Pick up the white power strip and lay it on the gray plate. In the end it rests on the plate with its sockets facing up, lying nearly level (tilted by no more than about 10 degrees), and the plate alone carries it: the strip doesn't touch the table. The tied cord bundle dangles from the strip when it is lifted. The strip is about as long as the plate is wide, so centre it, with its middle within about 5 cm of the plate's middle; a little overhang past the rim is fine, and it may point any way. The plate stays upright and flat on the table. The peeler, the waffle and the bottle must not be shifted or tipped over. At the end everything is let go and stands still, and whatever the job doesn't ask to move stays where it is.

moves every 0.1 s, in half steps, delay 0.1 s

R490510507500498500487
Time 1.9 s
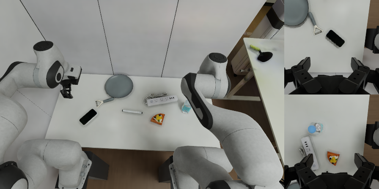C561 R579702356500600498496498400085e572617239 L413697366499600501496501400085e409612247

R483518515500498500487
R464538528500494500487
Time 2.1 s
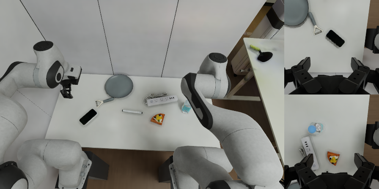C561 R579702356500600499497499400078e572617239 L413697366499600501496501400085e409612247

R446558539498492500500
R438570544496494502500
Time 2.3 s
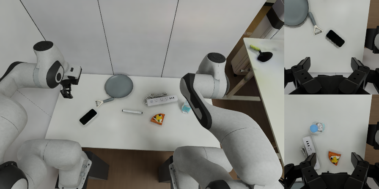C561 R578703358501600500498500400072e573617240 L413697366499600501496501400085e409612247

R434580546496494502500
R435584548494494502500
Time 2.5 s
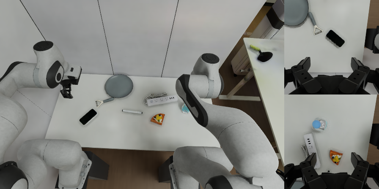C561 R574706361501600501501501400072e573615243 L413697366499600501496501400085e409612247

R435584548496496502500
R432584546496496504500
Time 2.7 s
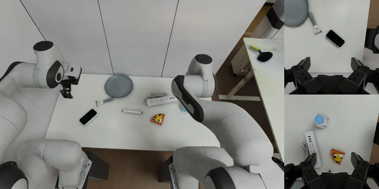C561 R570711364502600501504501400072e573613249 L413697366499600501496501400085e409612247

R433584548496496504500
R434582546494494504500
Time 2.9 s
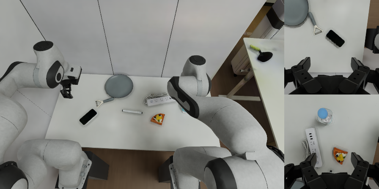C561 R565717368502600501505501400072e573611255 L413697366499600501496501400085e409612247

R435584548494494502500
R435584550494496502500
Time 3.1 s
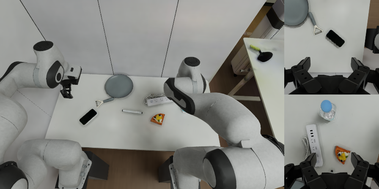C561 R562722370501600501508501400072e573610261 L413697366499600501496501400085e409612247

R435586550496496504500
R437588550496496504500
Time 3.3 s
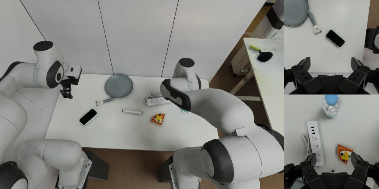C561 R558727373502600501510501401072e572609268 L413697366499600501496501400085e409612247

R439592548496496502500
R440592545496496502500
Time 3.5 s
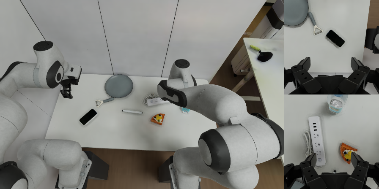C561 R554733376501600502512501401072e571609275 L413697366499600501496501400085e409612247

R442594545496494502500
R446596545496494500500
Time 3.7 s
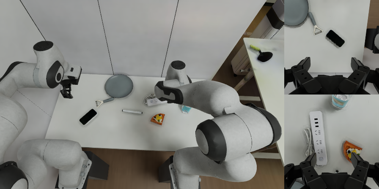C561 R550738379500600501514501401072e570609283 L413697366499600501496501400085e409612247

R454592541496494500500
R464574534
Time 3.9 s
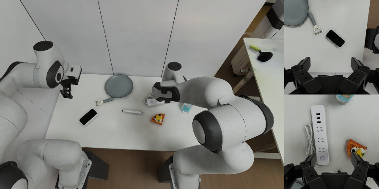C561 R546744382500600501516501401072e569610290 L413697366499600501496501400085e409612247

R470566528
R475558525498498498500
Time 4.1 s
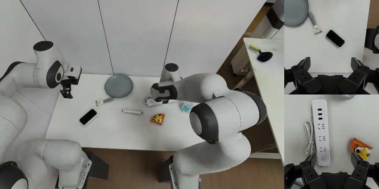C561 R544749383499600500517501401072e569612297 L413697366499600501496501400085e409612247

R477550521
R479546517
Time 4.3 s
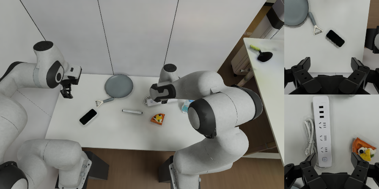C561 R543753385499600500518500402072e568613300 L413697366499600501496501400085e409612247

R481542515
R483538515
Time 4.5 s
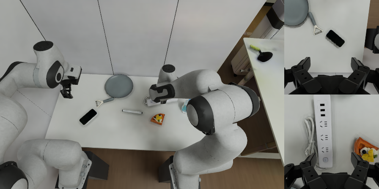C561 R542755386499600500518500402072e568614303 L413697366499600501496501400085e409612247

R485536513500498498500
R485534513
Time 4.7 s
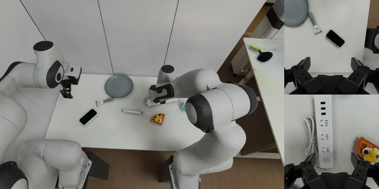C561 R541757386499600500518500402072e568615305 L413697366499600501496501400085e409612247

R485534513
R487532511
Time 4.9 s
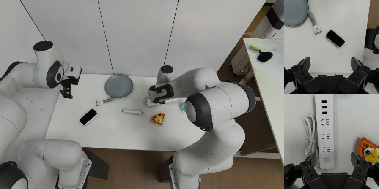C561 R540758387500600500519500402072e567615306 L413697366499600501496501400085e409612247

R491528511
R492524508
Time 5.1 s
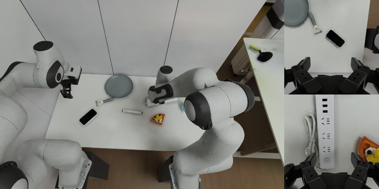C561 R540759387500600500519500402072e567616308 L413697366499600501496501400085e409612247

R494520508
R494516506
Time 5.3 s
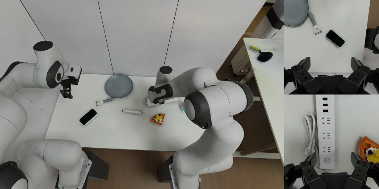C561 R539760387500600500519500402072e567616308 L413697366499600501496501400085e409612247

R494516506
R496516506
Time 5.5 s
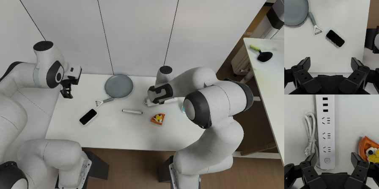C561 R539760387500600500519500402072e567616309 L413697366499600501496501400085e409612247

R496514506
R498512504
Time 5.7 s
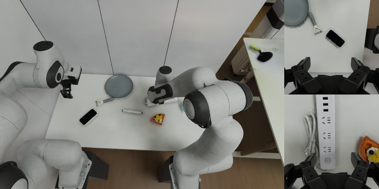C561 R539760387500600500519500402072e567617309 L413697366499600501496501400085e409612247

R500508504
hold
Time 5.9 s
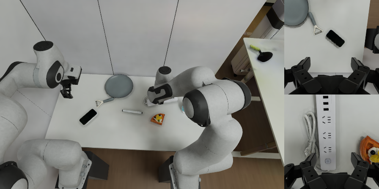C561 R539762388500600500519500402072e566617311 L413697366499600501496501400085e409612247

hold
R500494500
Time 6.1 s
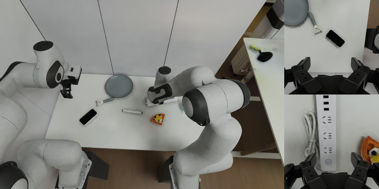C561 R539762388500600500519500402072e566618311 L413697366499600501496501400085e409612247

R500494498
R500496498
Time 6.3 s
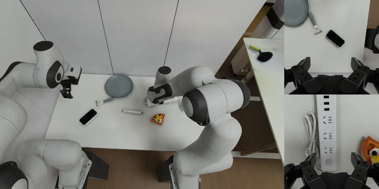C561 R539762388500600500519500402072e566618311 L413697366499600501496501400085e409612247

R502496496
R502496496
R502496496
R502496496
R502496496
R504510506
R509526516
R509544522
R507558524
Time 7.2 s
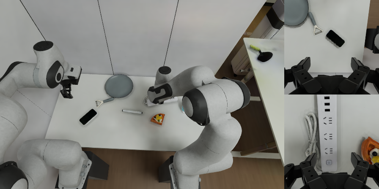C561 R540762389501600500519500402072e566618312 L413697366499600501496501400085e409612247

R503566522
R499564522
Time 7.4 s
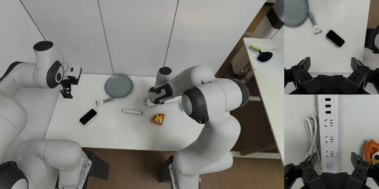C561 R541765390501600501519501402072e566619314 L413697366499600501496501400085e409612247

R497550518498498502500
R495540516
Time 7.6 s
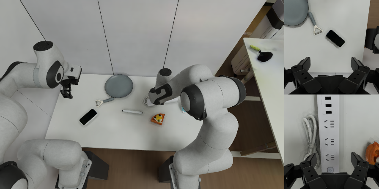C561 R541769390501600500519500402072e566621317 L413697366499600501496501400085e409612247

R495532514
R497530514
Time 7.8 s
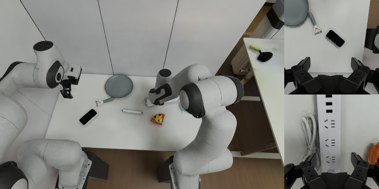C561 R541771391500600500519500402072e566622319 L413697366499600501496501400085e409612247

R497532512
R497534510
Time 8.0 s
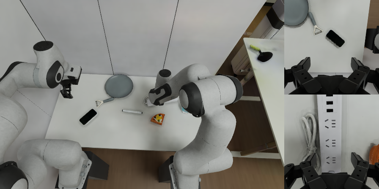C561 R541772391500600500519500402072e566623320 L413697366499600501496501400085e409612247

R497534510
R497528510
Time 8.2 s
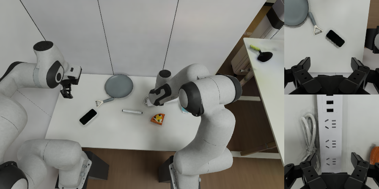C561 R541774391500600500520500402072e566624321 L413697366499600501496501400085e409612247

R497522510
R497518512
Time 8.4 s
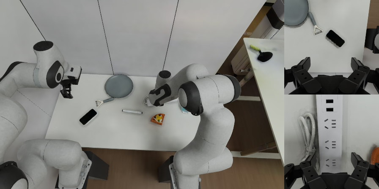C561 R541775391500600500520500402072e566624322 L413697366499600501496501400085e409612247

R497514512
R497514510
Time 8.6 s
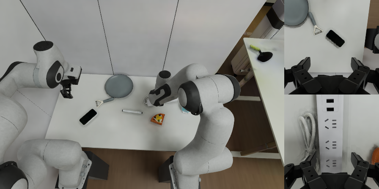C561 R541775391500600500520500402072e565625323 L413697366499600501496501400085e409612247

R496510506
R498506502
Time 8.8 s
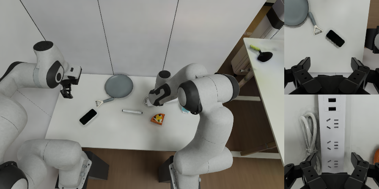C561 R541776392500600500520500402072e565625324 L413697366499600501496501400085e409612247

hold
hold
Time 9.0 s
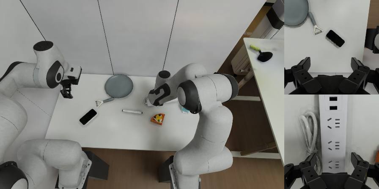C561 R540777392500600500520500402072e565626325 L413697366499600501496501400085e409612247

hold
R500498498500500500460
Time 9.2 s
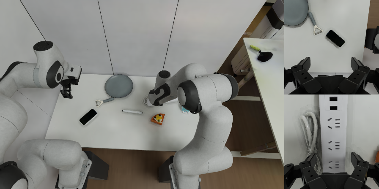C561 R540777392500600500520500402072e565626325 L413697366499600501496501400085e409612247

R500498498500500500460
R500500498500500500460
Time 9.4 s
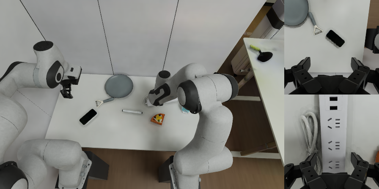C561 R540777393500600500520500402063e565626325 L413697366499600501496501400085e409612247

R501502490498500498460
R503500486496500498460
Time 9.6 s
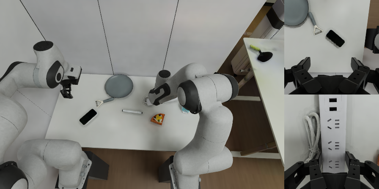C561 R540776394500600501520501402047e565626324 L413697366499600501496501400085e409612247

R503500486496500498460
R503500486496500498460
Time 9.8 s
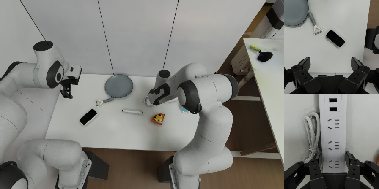C561 R540776394500600501520501402047e565626324 L413697366499600501496501400085e409612247

R503500486
R503500486
R503500486
R503500486
R503488486
R503478486
R503444486
R503410486
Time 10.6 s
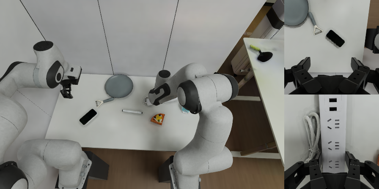C561 R540776394500600501520501402047e565626324 L413697366499600501496501400085e409612247

R501364488
R501328490
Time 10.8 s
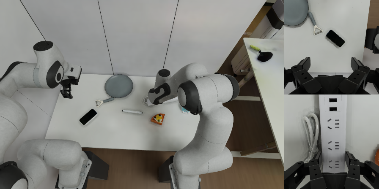C561 R540773393501600500520499402047e565624322 L413697366499600501496501400085e409612247

R501352488
R505346486
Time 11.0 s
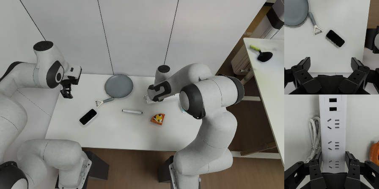C561 R540764394502600499519499402047e566620316 L413697366499600501496501400085e409612247

R507348480
R509340477
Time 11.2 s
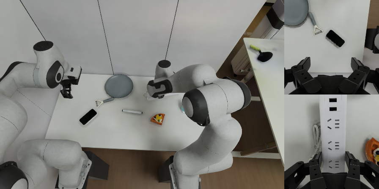C561 R540754395502600500519500402047e567617309 L413697366499600501496501400085e409612247

R507328480
R505342482
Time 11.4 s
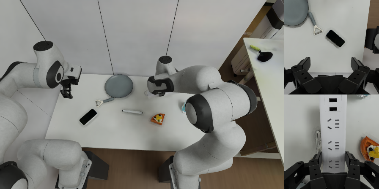C561 R540745394502600500519499402047e567614303 L413697366499600501496501400085e409612247

R503362482500498506490
R501408482500498506490
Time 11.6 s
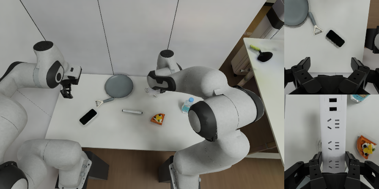C561 R540734395503600500518499402047e568612296 L413697366499600501496501400085e409612247

R501444480498496506490
R501470482498496506490
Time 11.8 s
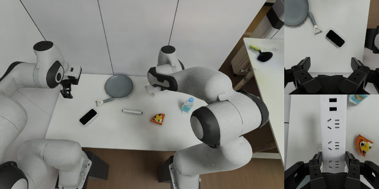C561 R541728394503600501518500402047e569611292 L413697366499600501496501400085e409612247

R499480482496496506490
R499480484496496506490
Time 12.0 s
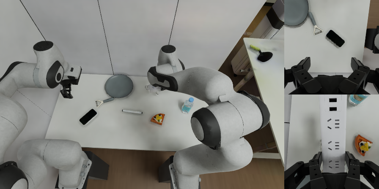C561 R541727394502600501518500402047e569611291 L413697366499600501496501400085e409612247

R499480484498496506490
R501480486
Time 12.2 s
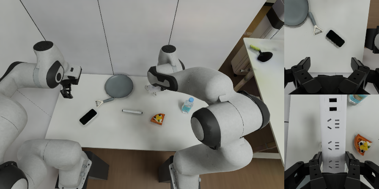C561 R540727394501600500519500402047e569611291 L413697366499600501496501400085e409612247

R501480490
R501484490
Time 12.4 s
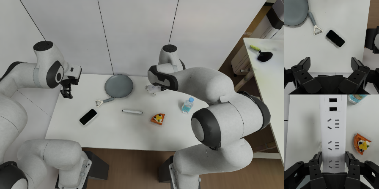C561 R540726393500600499520499402047e569610291 L413697366499600501496501400085e409612247

R501492490
R502500492
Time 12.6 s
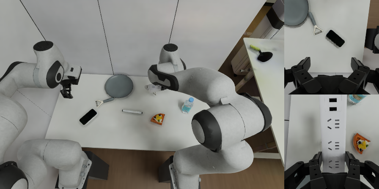C561 R540725393500600500520500402047e569610289 L413697366499600501496501400085e409612247

R502506494
R502508498
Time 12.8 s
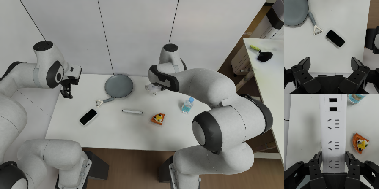C561 R540724392500600500520500402047e569610288 L413697366499600501496501400085e409612247

R500506502
R498502506
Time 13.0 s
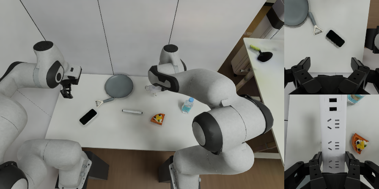C561 R541725391500600499520499402047e569610288 L413697366499600501496501400085e409612247

R498500508
R498500508
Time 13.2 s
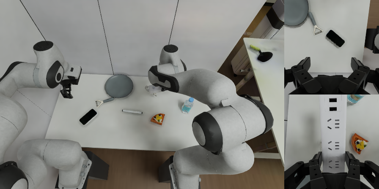C561 R541725391500600499520499402047e569610288 L413697366499600501496501400085e409612247

R498500508
R498502506
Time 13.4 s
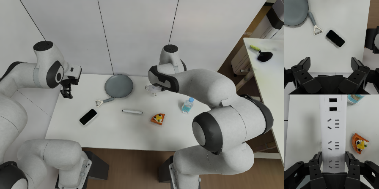C561 R541725392500600500520500402047e569610288 L413697366499600501496501400085e409612247

R500502504
hold
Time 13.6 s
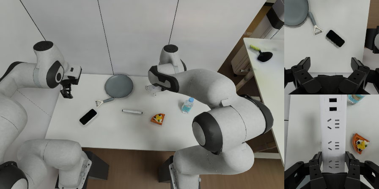C561 R541725392500600500520500402047e569610288 L413697366499600501496501400085e409612247

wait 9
R485502511
R473502522
R448502537
R425502550
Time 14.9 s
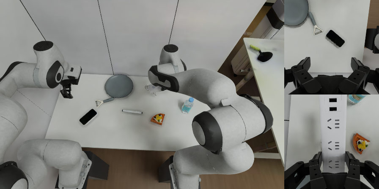C561 R540725393500600501520501402047e569610289 L413697366499600501496501400085e409612247

R411502559
R405504561
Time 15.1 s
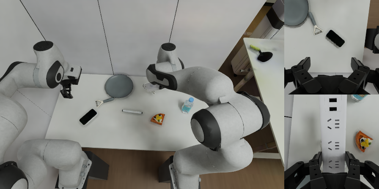C561 R535724396499600501521501402047e568611292 L413697366499600501496501400085e409612247

R405506561496502496490
R409504561496502494490
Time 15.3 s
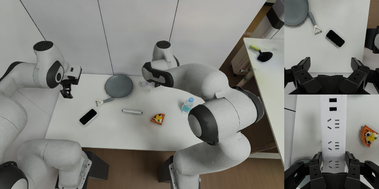C561 R528725400497600502521502402047e567612297 L413697366499600501496501400085e409612247

R435502548496502492490
R434500546498502492490
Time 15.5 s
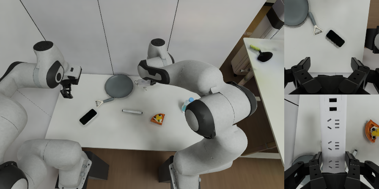C561 R522725404497600501521502402047e566614302 L413697366499600501496501400085e409612247

R430500544498502492490
R420498547498502492490
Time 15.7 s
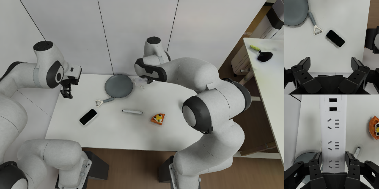C561 R517725407497600501521501402047e564616306 L413697366499600501496501400085e409612247

R434496538498502492490
R428498538498502492490
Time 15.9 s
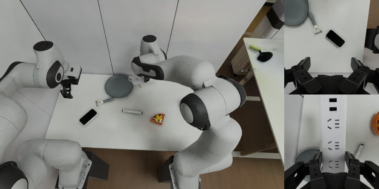C561 R512725409497600500522501402047e563617309 L413697366499600501496501400085e409612247

R424500538500502492490
R416500541500502492490
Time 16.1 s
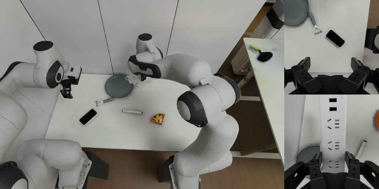C561 R507725412497600500522501402047e561619313 L413697366499600501496501400085e409612247

R430500534500504492490
R428508532500504494490
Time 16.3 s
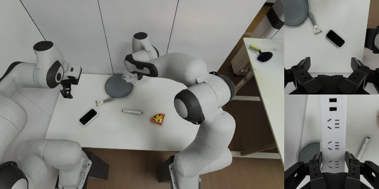C561 R501726414497600500522501402047e559621316 L413697366499600501496501400085e409612247

R424514532500504492490
R418520533500502492490
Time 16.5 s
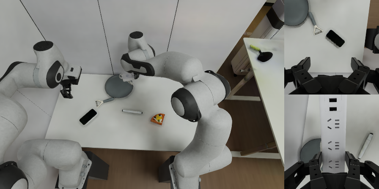C561 R496726416497600500522501402047e557624319 L413697366499600501496501400085e409612247

R431516528500502492490
R429524524500502494490
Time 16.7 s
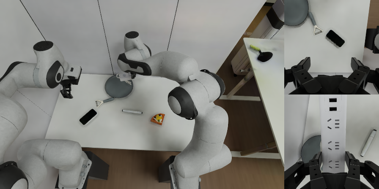C561 R490728417497600500522500402047e554627322 L413697366499600501496501400085e409612247

R427532522500504494490
R423538522500504492490
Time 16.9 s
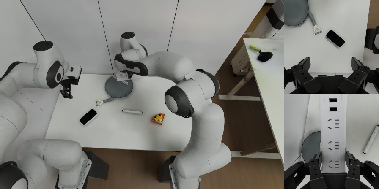C561 R485730419497600499523500403047e552630325 L413697366499600501496501400085e409612247

R437530518502504492490
R435536516502502492490
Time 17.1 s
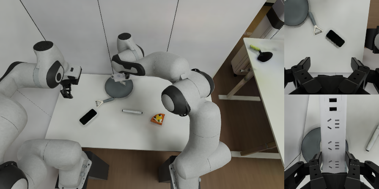C561 R480733419497600499522500403047e549633328 L413697366499600501496501400085e409612247

R433540512502502492490
R429546512502502492490
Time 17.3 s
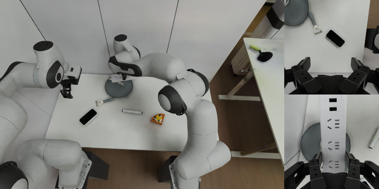C561 R475737420497600499523500403047e547637330 L413697366499600501496501400085e409612247

R445538511502504492490
R450550509502504492490
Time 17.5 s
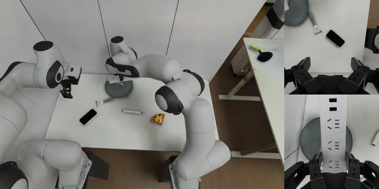C561 R470740420497600498523499403047e544640332 L413697366499600501496501400085e409612247

R456558508504504492490
R456568508504504492490
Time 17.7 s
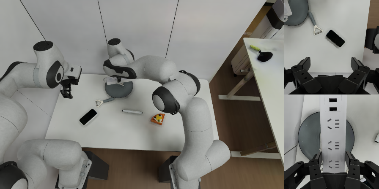C561 R466744419497600498523499403047e542644334 L413697366499600501496501400085e409612247

R465554510506504492490
R469562512506504494490
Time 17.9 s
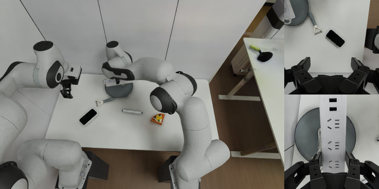C561 R463749419497600497523498403047e540647335 L413697366499600501496501400085e409612247

R477562513506504494490
R483560513506504494490
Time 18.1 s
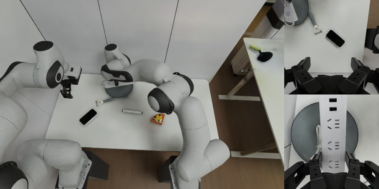C561 R461754418498600497523497403047e538650336 L413697366499600501496501400085e409612247

R485554515506504494490
R485544513508504494490
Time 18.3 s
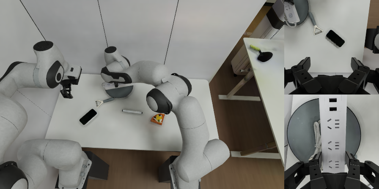C561 R460759418498600496523497403047e536653337 L413697366499600501496501400085e409612247

R487534513508504496490
R491526513508504496490
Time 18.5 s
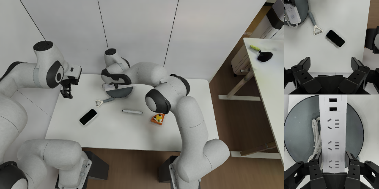C561 R460763418498600497523497403047e536656338 L413697366499600501496501400085e409612247

R493520512508504494490
R495516512506504494490
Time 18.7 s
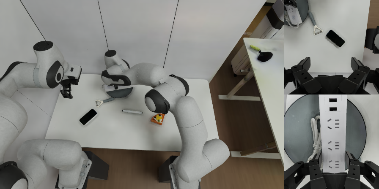C561 R459766418498600497523497403047e535657338 L413697366499600501496501400085e409612247

R495514512506502494490
R493514512506502496490
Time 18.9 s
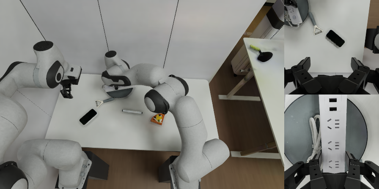C561 R459767419498600497522497403047e535658339 L413697366499600501496501400085e409612247

R493516510508502496490
R495512510508502496490
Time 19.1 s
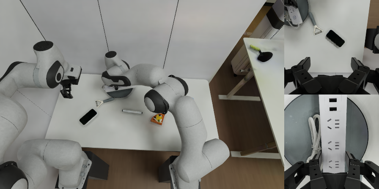C561 R459768419498600497522497403047e535658339 L413697366499600501496501400085e409612247

R495508510506502494490
R494508508506502494490
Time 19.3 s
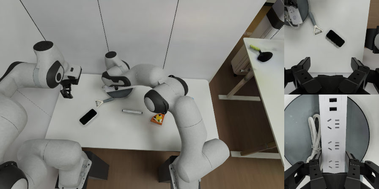C561 R459769419498600497523498403047e535659339 L413697366499600501496501400085e409612247

R494508508506502494490
R494508508506502496490
R494506508506502496490
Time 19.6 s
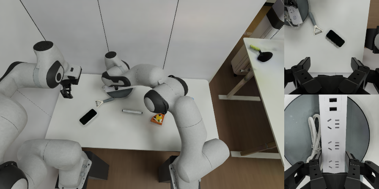C561 R459769419498600497523498403047e534659339 L413697366499600501496501400085e409612247

R494506508504502496490
R494502506
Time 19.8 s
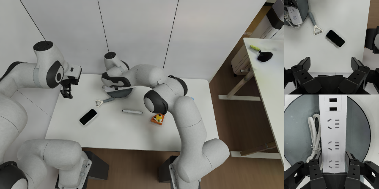C561 R459769419499600499522499403047e534659339 L413697366499600501496501400085e409612247

R496502504
hold
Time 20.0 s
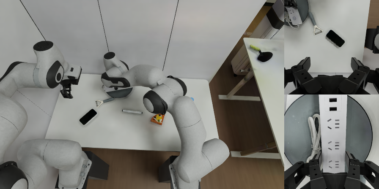C561 R458769420500600500522500402047e533660339 L413697366499600501496501400085e409612247

hold
R504500496
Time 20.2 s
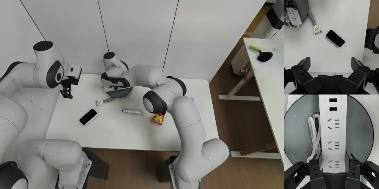C561 R458769421500600500522500402047e533661339 L413697366499600501496501400085e409612247

R504500496
R504500496
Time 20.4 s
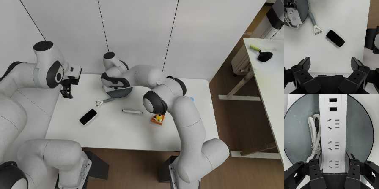C561 R458769421500600500522500402047e533661339 L413697366499600501496501400085e409612247

R504500496
R504500496
R504502496
R504502496
R502500496500500500515
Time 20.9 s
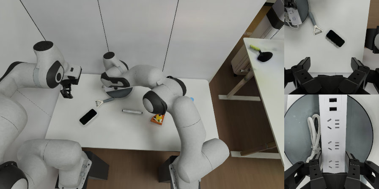C561 R458769420500600500521500402047e533661339 L413697366499600501496501400085e409612247

R502500496500500500515
R502500496500500500515
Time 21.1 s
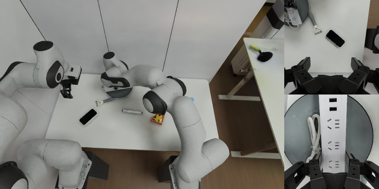C561 R458769420500600500521500402049e533661339 L413697366499600501496501400085e409612247

R502500496500500500511
hold
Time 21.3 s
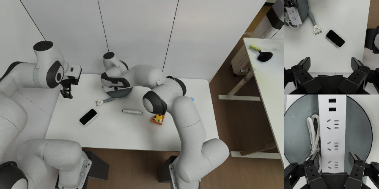C561 R459770420501600499522499402062e533661339 L413697366499600501496501400085e409612247

hold
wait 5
R500486502
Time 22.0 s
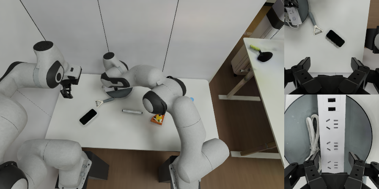C561 R458770420501600499522499402062e533661339 L413697366499600501496501400085e409612247

R502474500
R502440500
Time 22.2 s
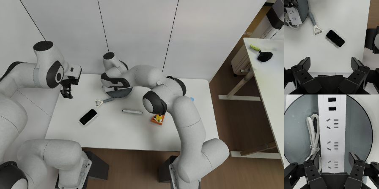C561 R458770420500600500522499402062e533661339 L413697366499600501496501400085e409612247

R502408498
R506372496
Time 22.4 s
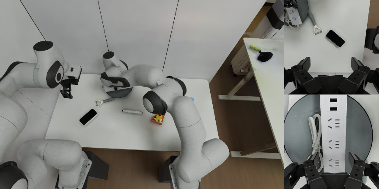C561 R458767421500600501522501402062e533659339 L413697366499600501496501400085e409612247

R507348490
R505364486
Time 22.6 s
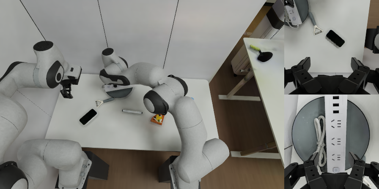C561 R458759422500600502522502402062e534656337 L413697366499600501496501400085e409612247

R503390482494500500500
R501438480492500502500
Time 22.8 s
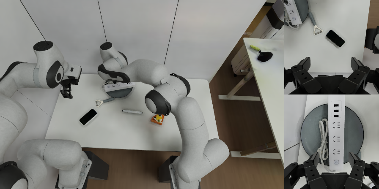C561 R458747422501600503522503402062e535651335 L413697366499600501496501400085e409612247

R501476482492500502500
R499500482490500503500
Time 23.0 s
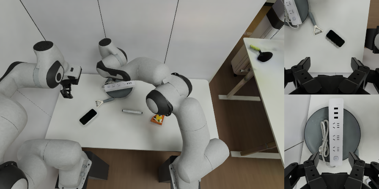C561 R459742422502600504522503402062e536648334 L413697366499600501496501400085e409612247

R499506482490500503500
R499504484490500503500
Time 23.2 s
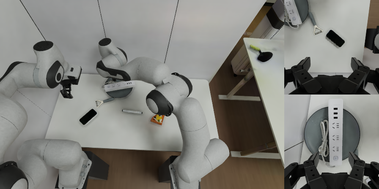C561 R459742422502600503522503402062e536648334 L413697366499600501496501400085e409612247

R497500486492500504500
R497498490494500504500
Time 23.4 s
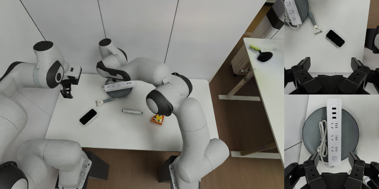C561 R459742421502600502521502402062e536648334 L413697366499600501496501400085e409612247

R498498494
hold
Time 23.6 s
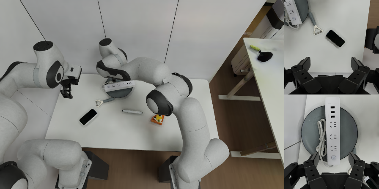C561 R458742420501600501520501402062e536648334 L413697366499600501496501400085e409612247

hold
hold
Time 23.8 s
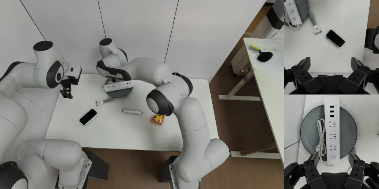C561 R458742420500600500520500402062e536648334 L413697366499600501496501400085e409612247

hold
hold
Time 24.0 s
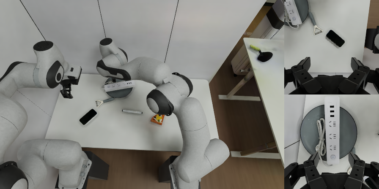C561 R458742420500600500521500402062e537648334 L413697366499600501496501400085e409612247

hold
hold
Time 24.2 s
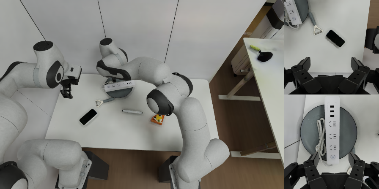C561 R458742420500600500521500402062e537648334 L413697366499600501496501400085e409612247

hold
hold
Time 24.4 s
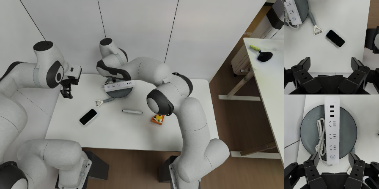C561 R458742420500600500521500402062e537648334 L413697366499600501496501400085e409612247

hold
hold
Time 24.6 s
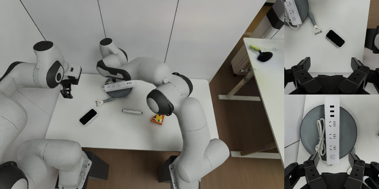C561 R458742420500600500521500402062e537648334 L413697366499600501496501400085e409612247

hold
hold
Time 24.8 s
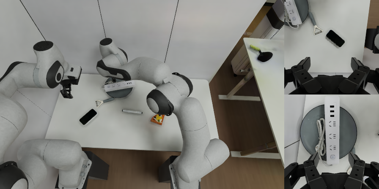C561 R458742420500600500521500402062e537648334 L413697366499600501496501400085e409612247

hold
hold
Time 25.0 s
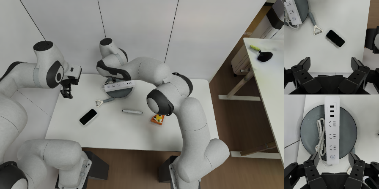C561 R458742420500600500521500402062e537648334 L413697366499600501496501400085e409612247

hold
hold
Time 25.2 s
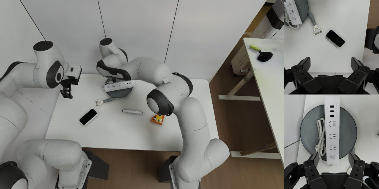C561 R458742420500600500521500402062e537648334 L413697366499600501496501400085e409612247

done
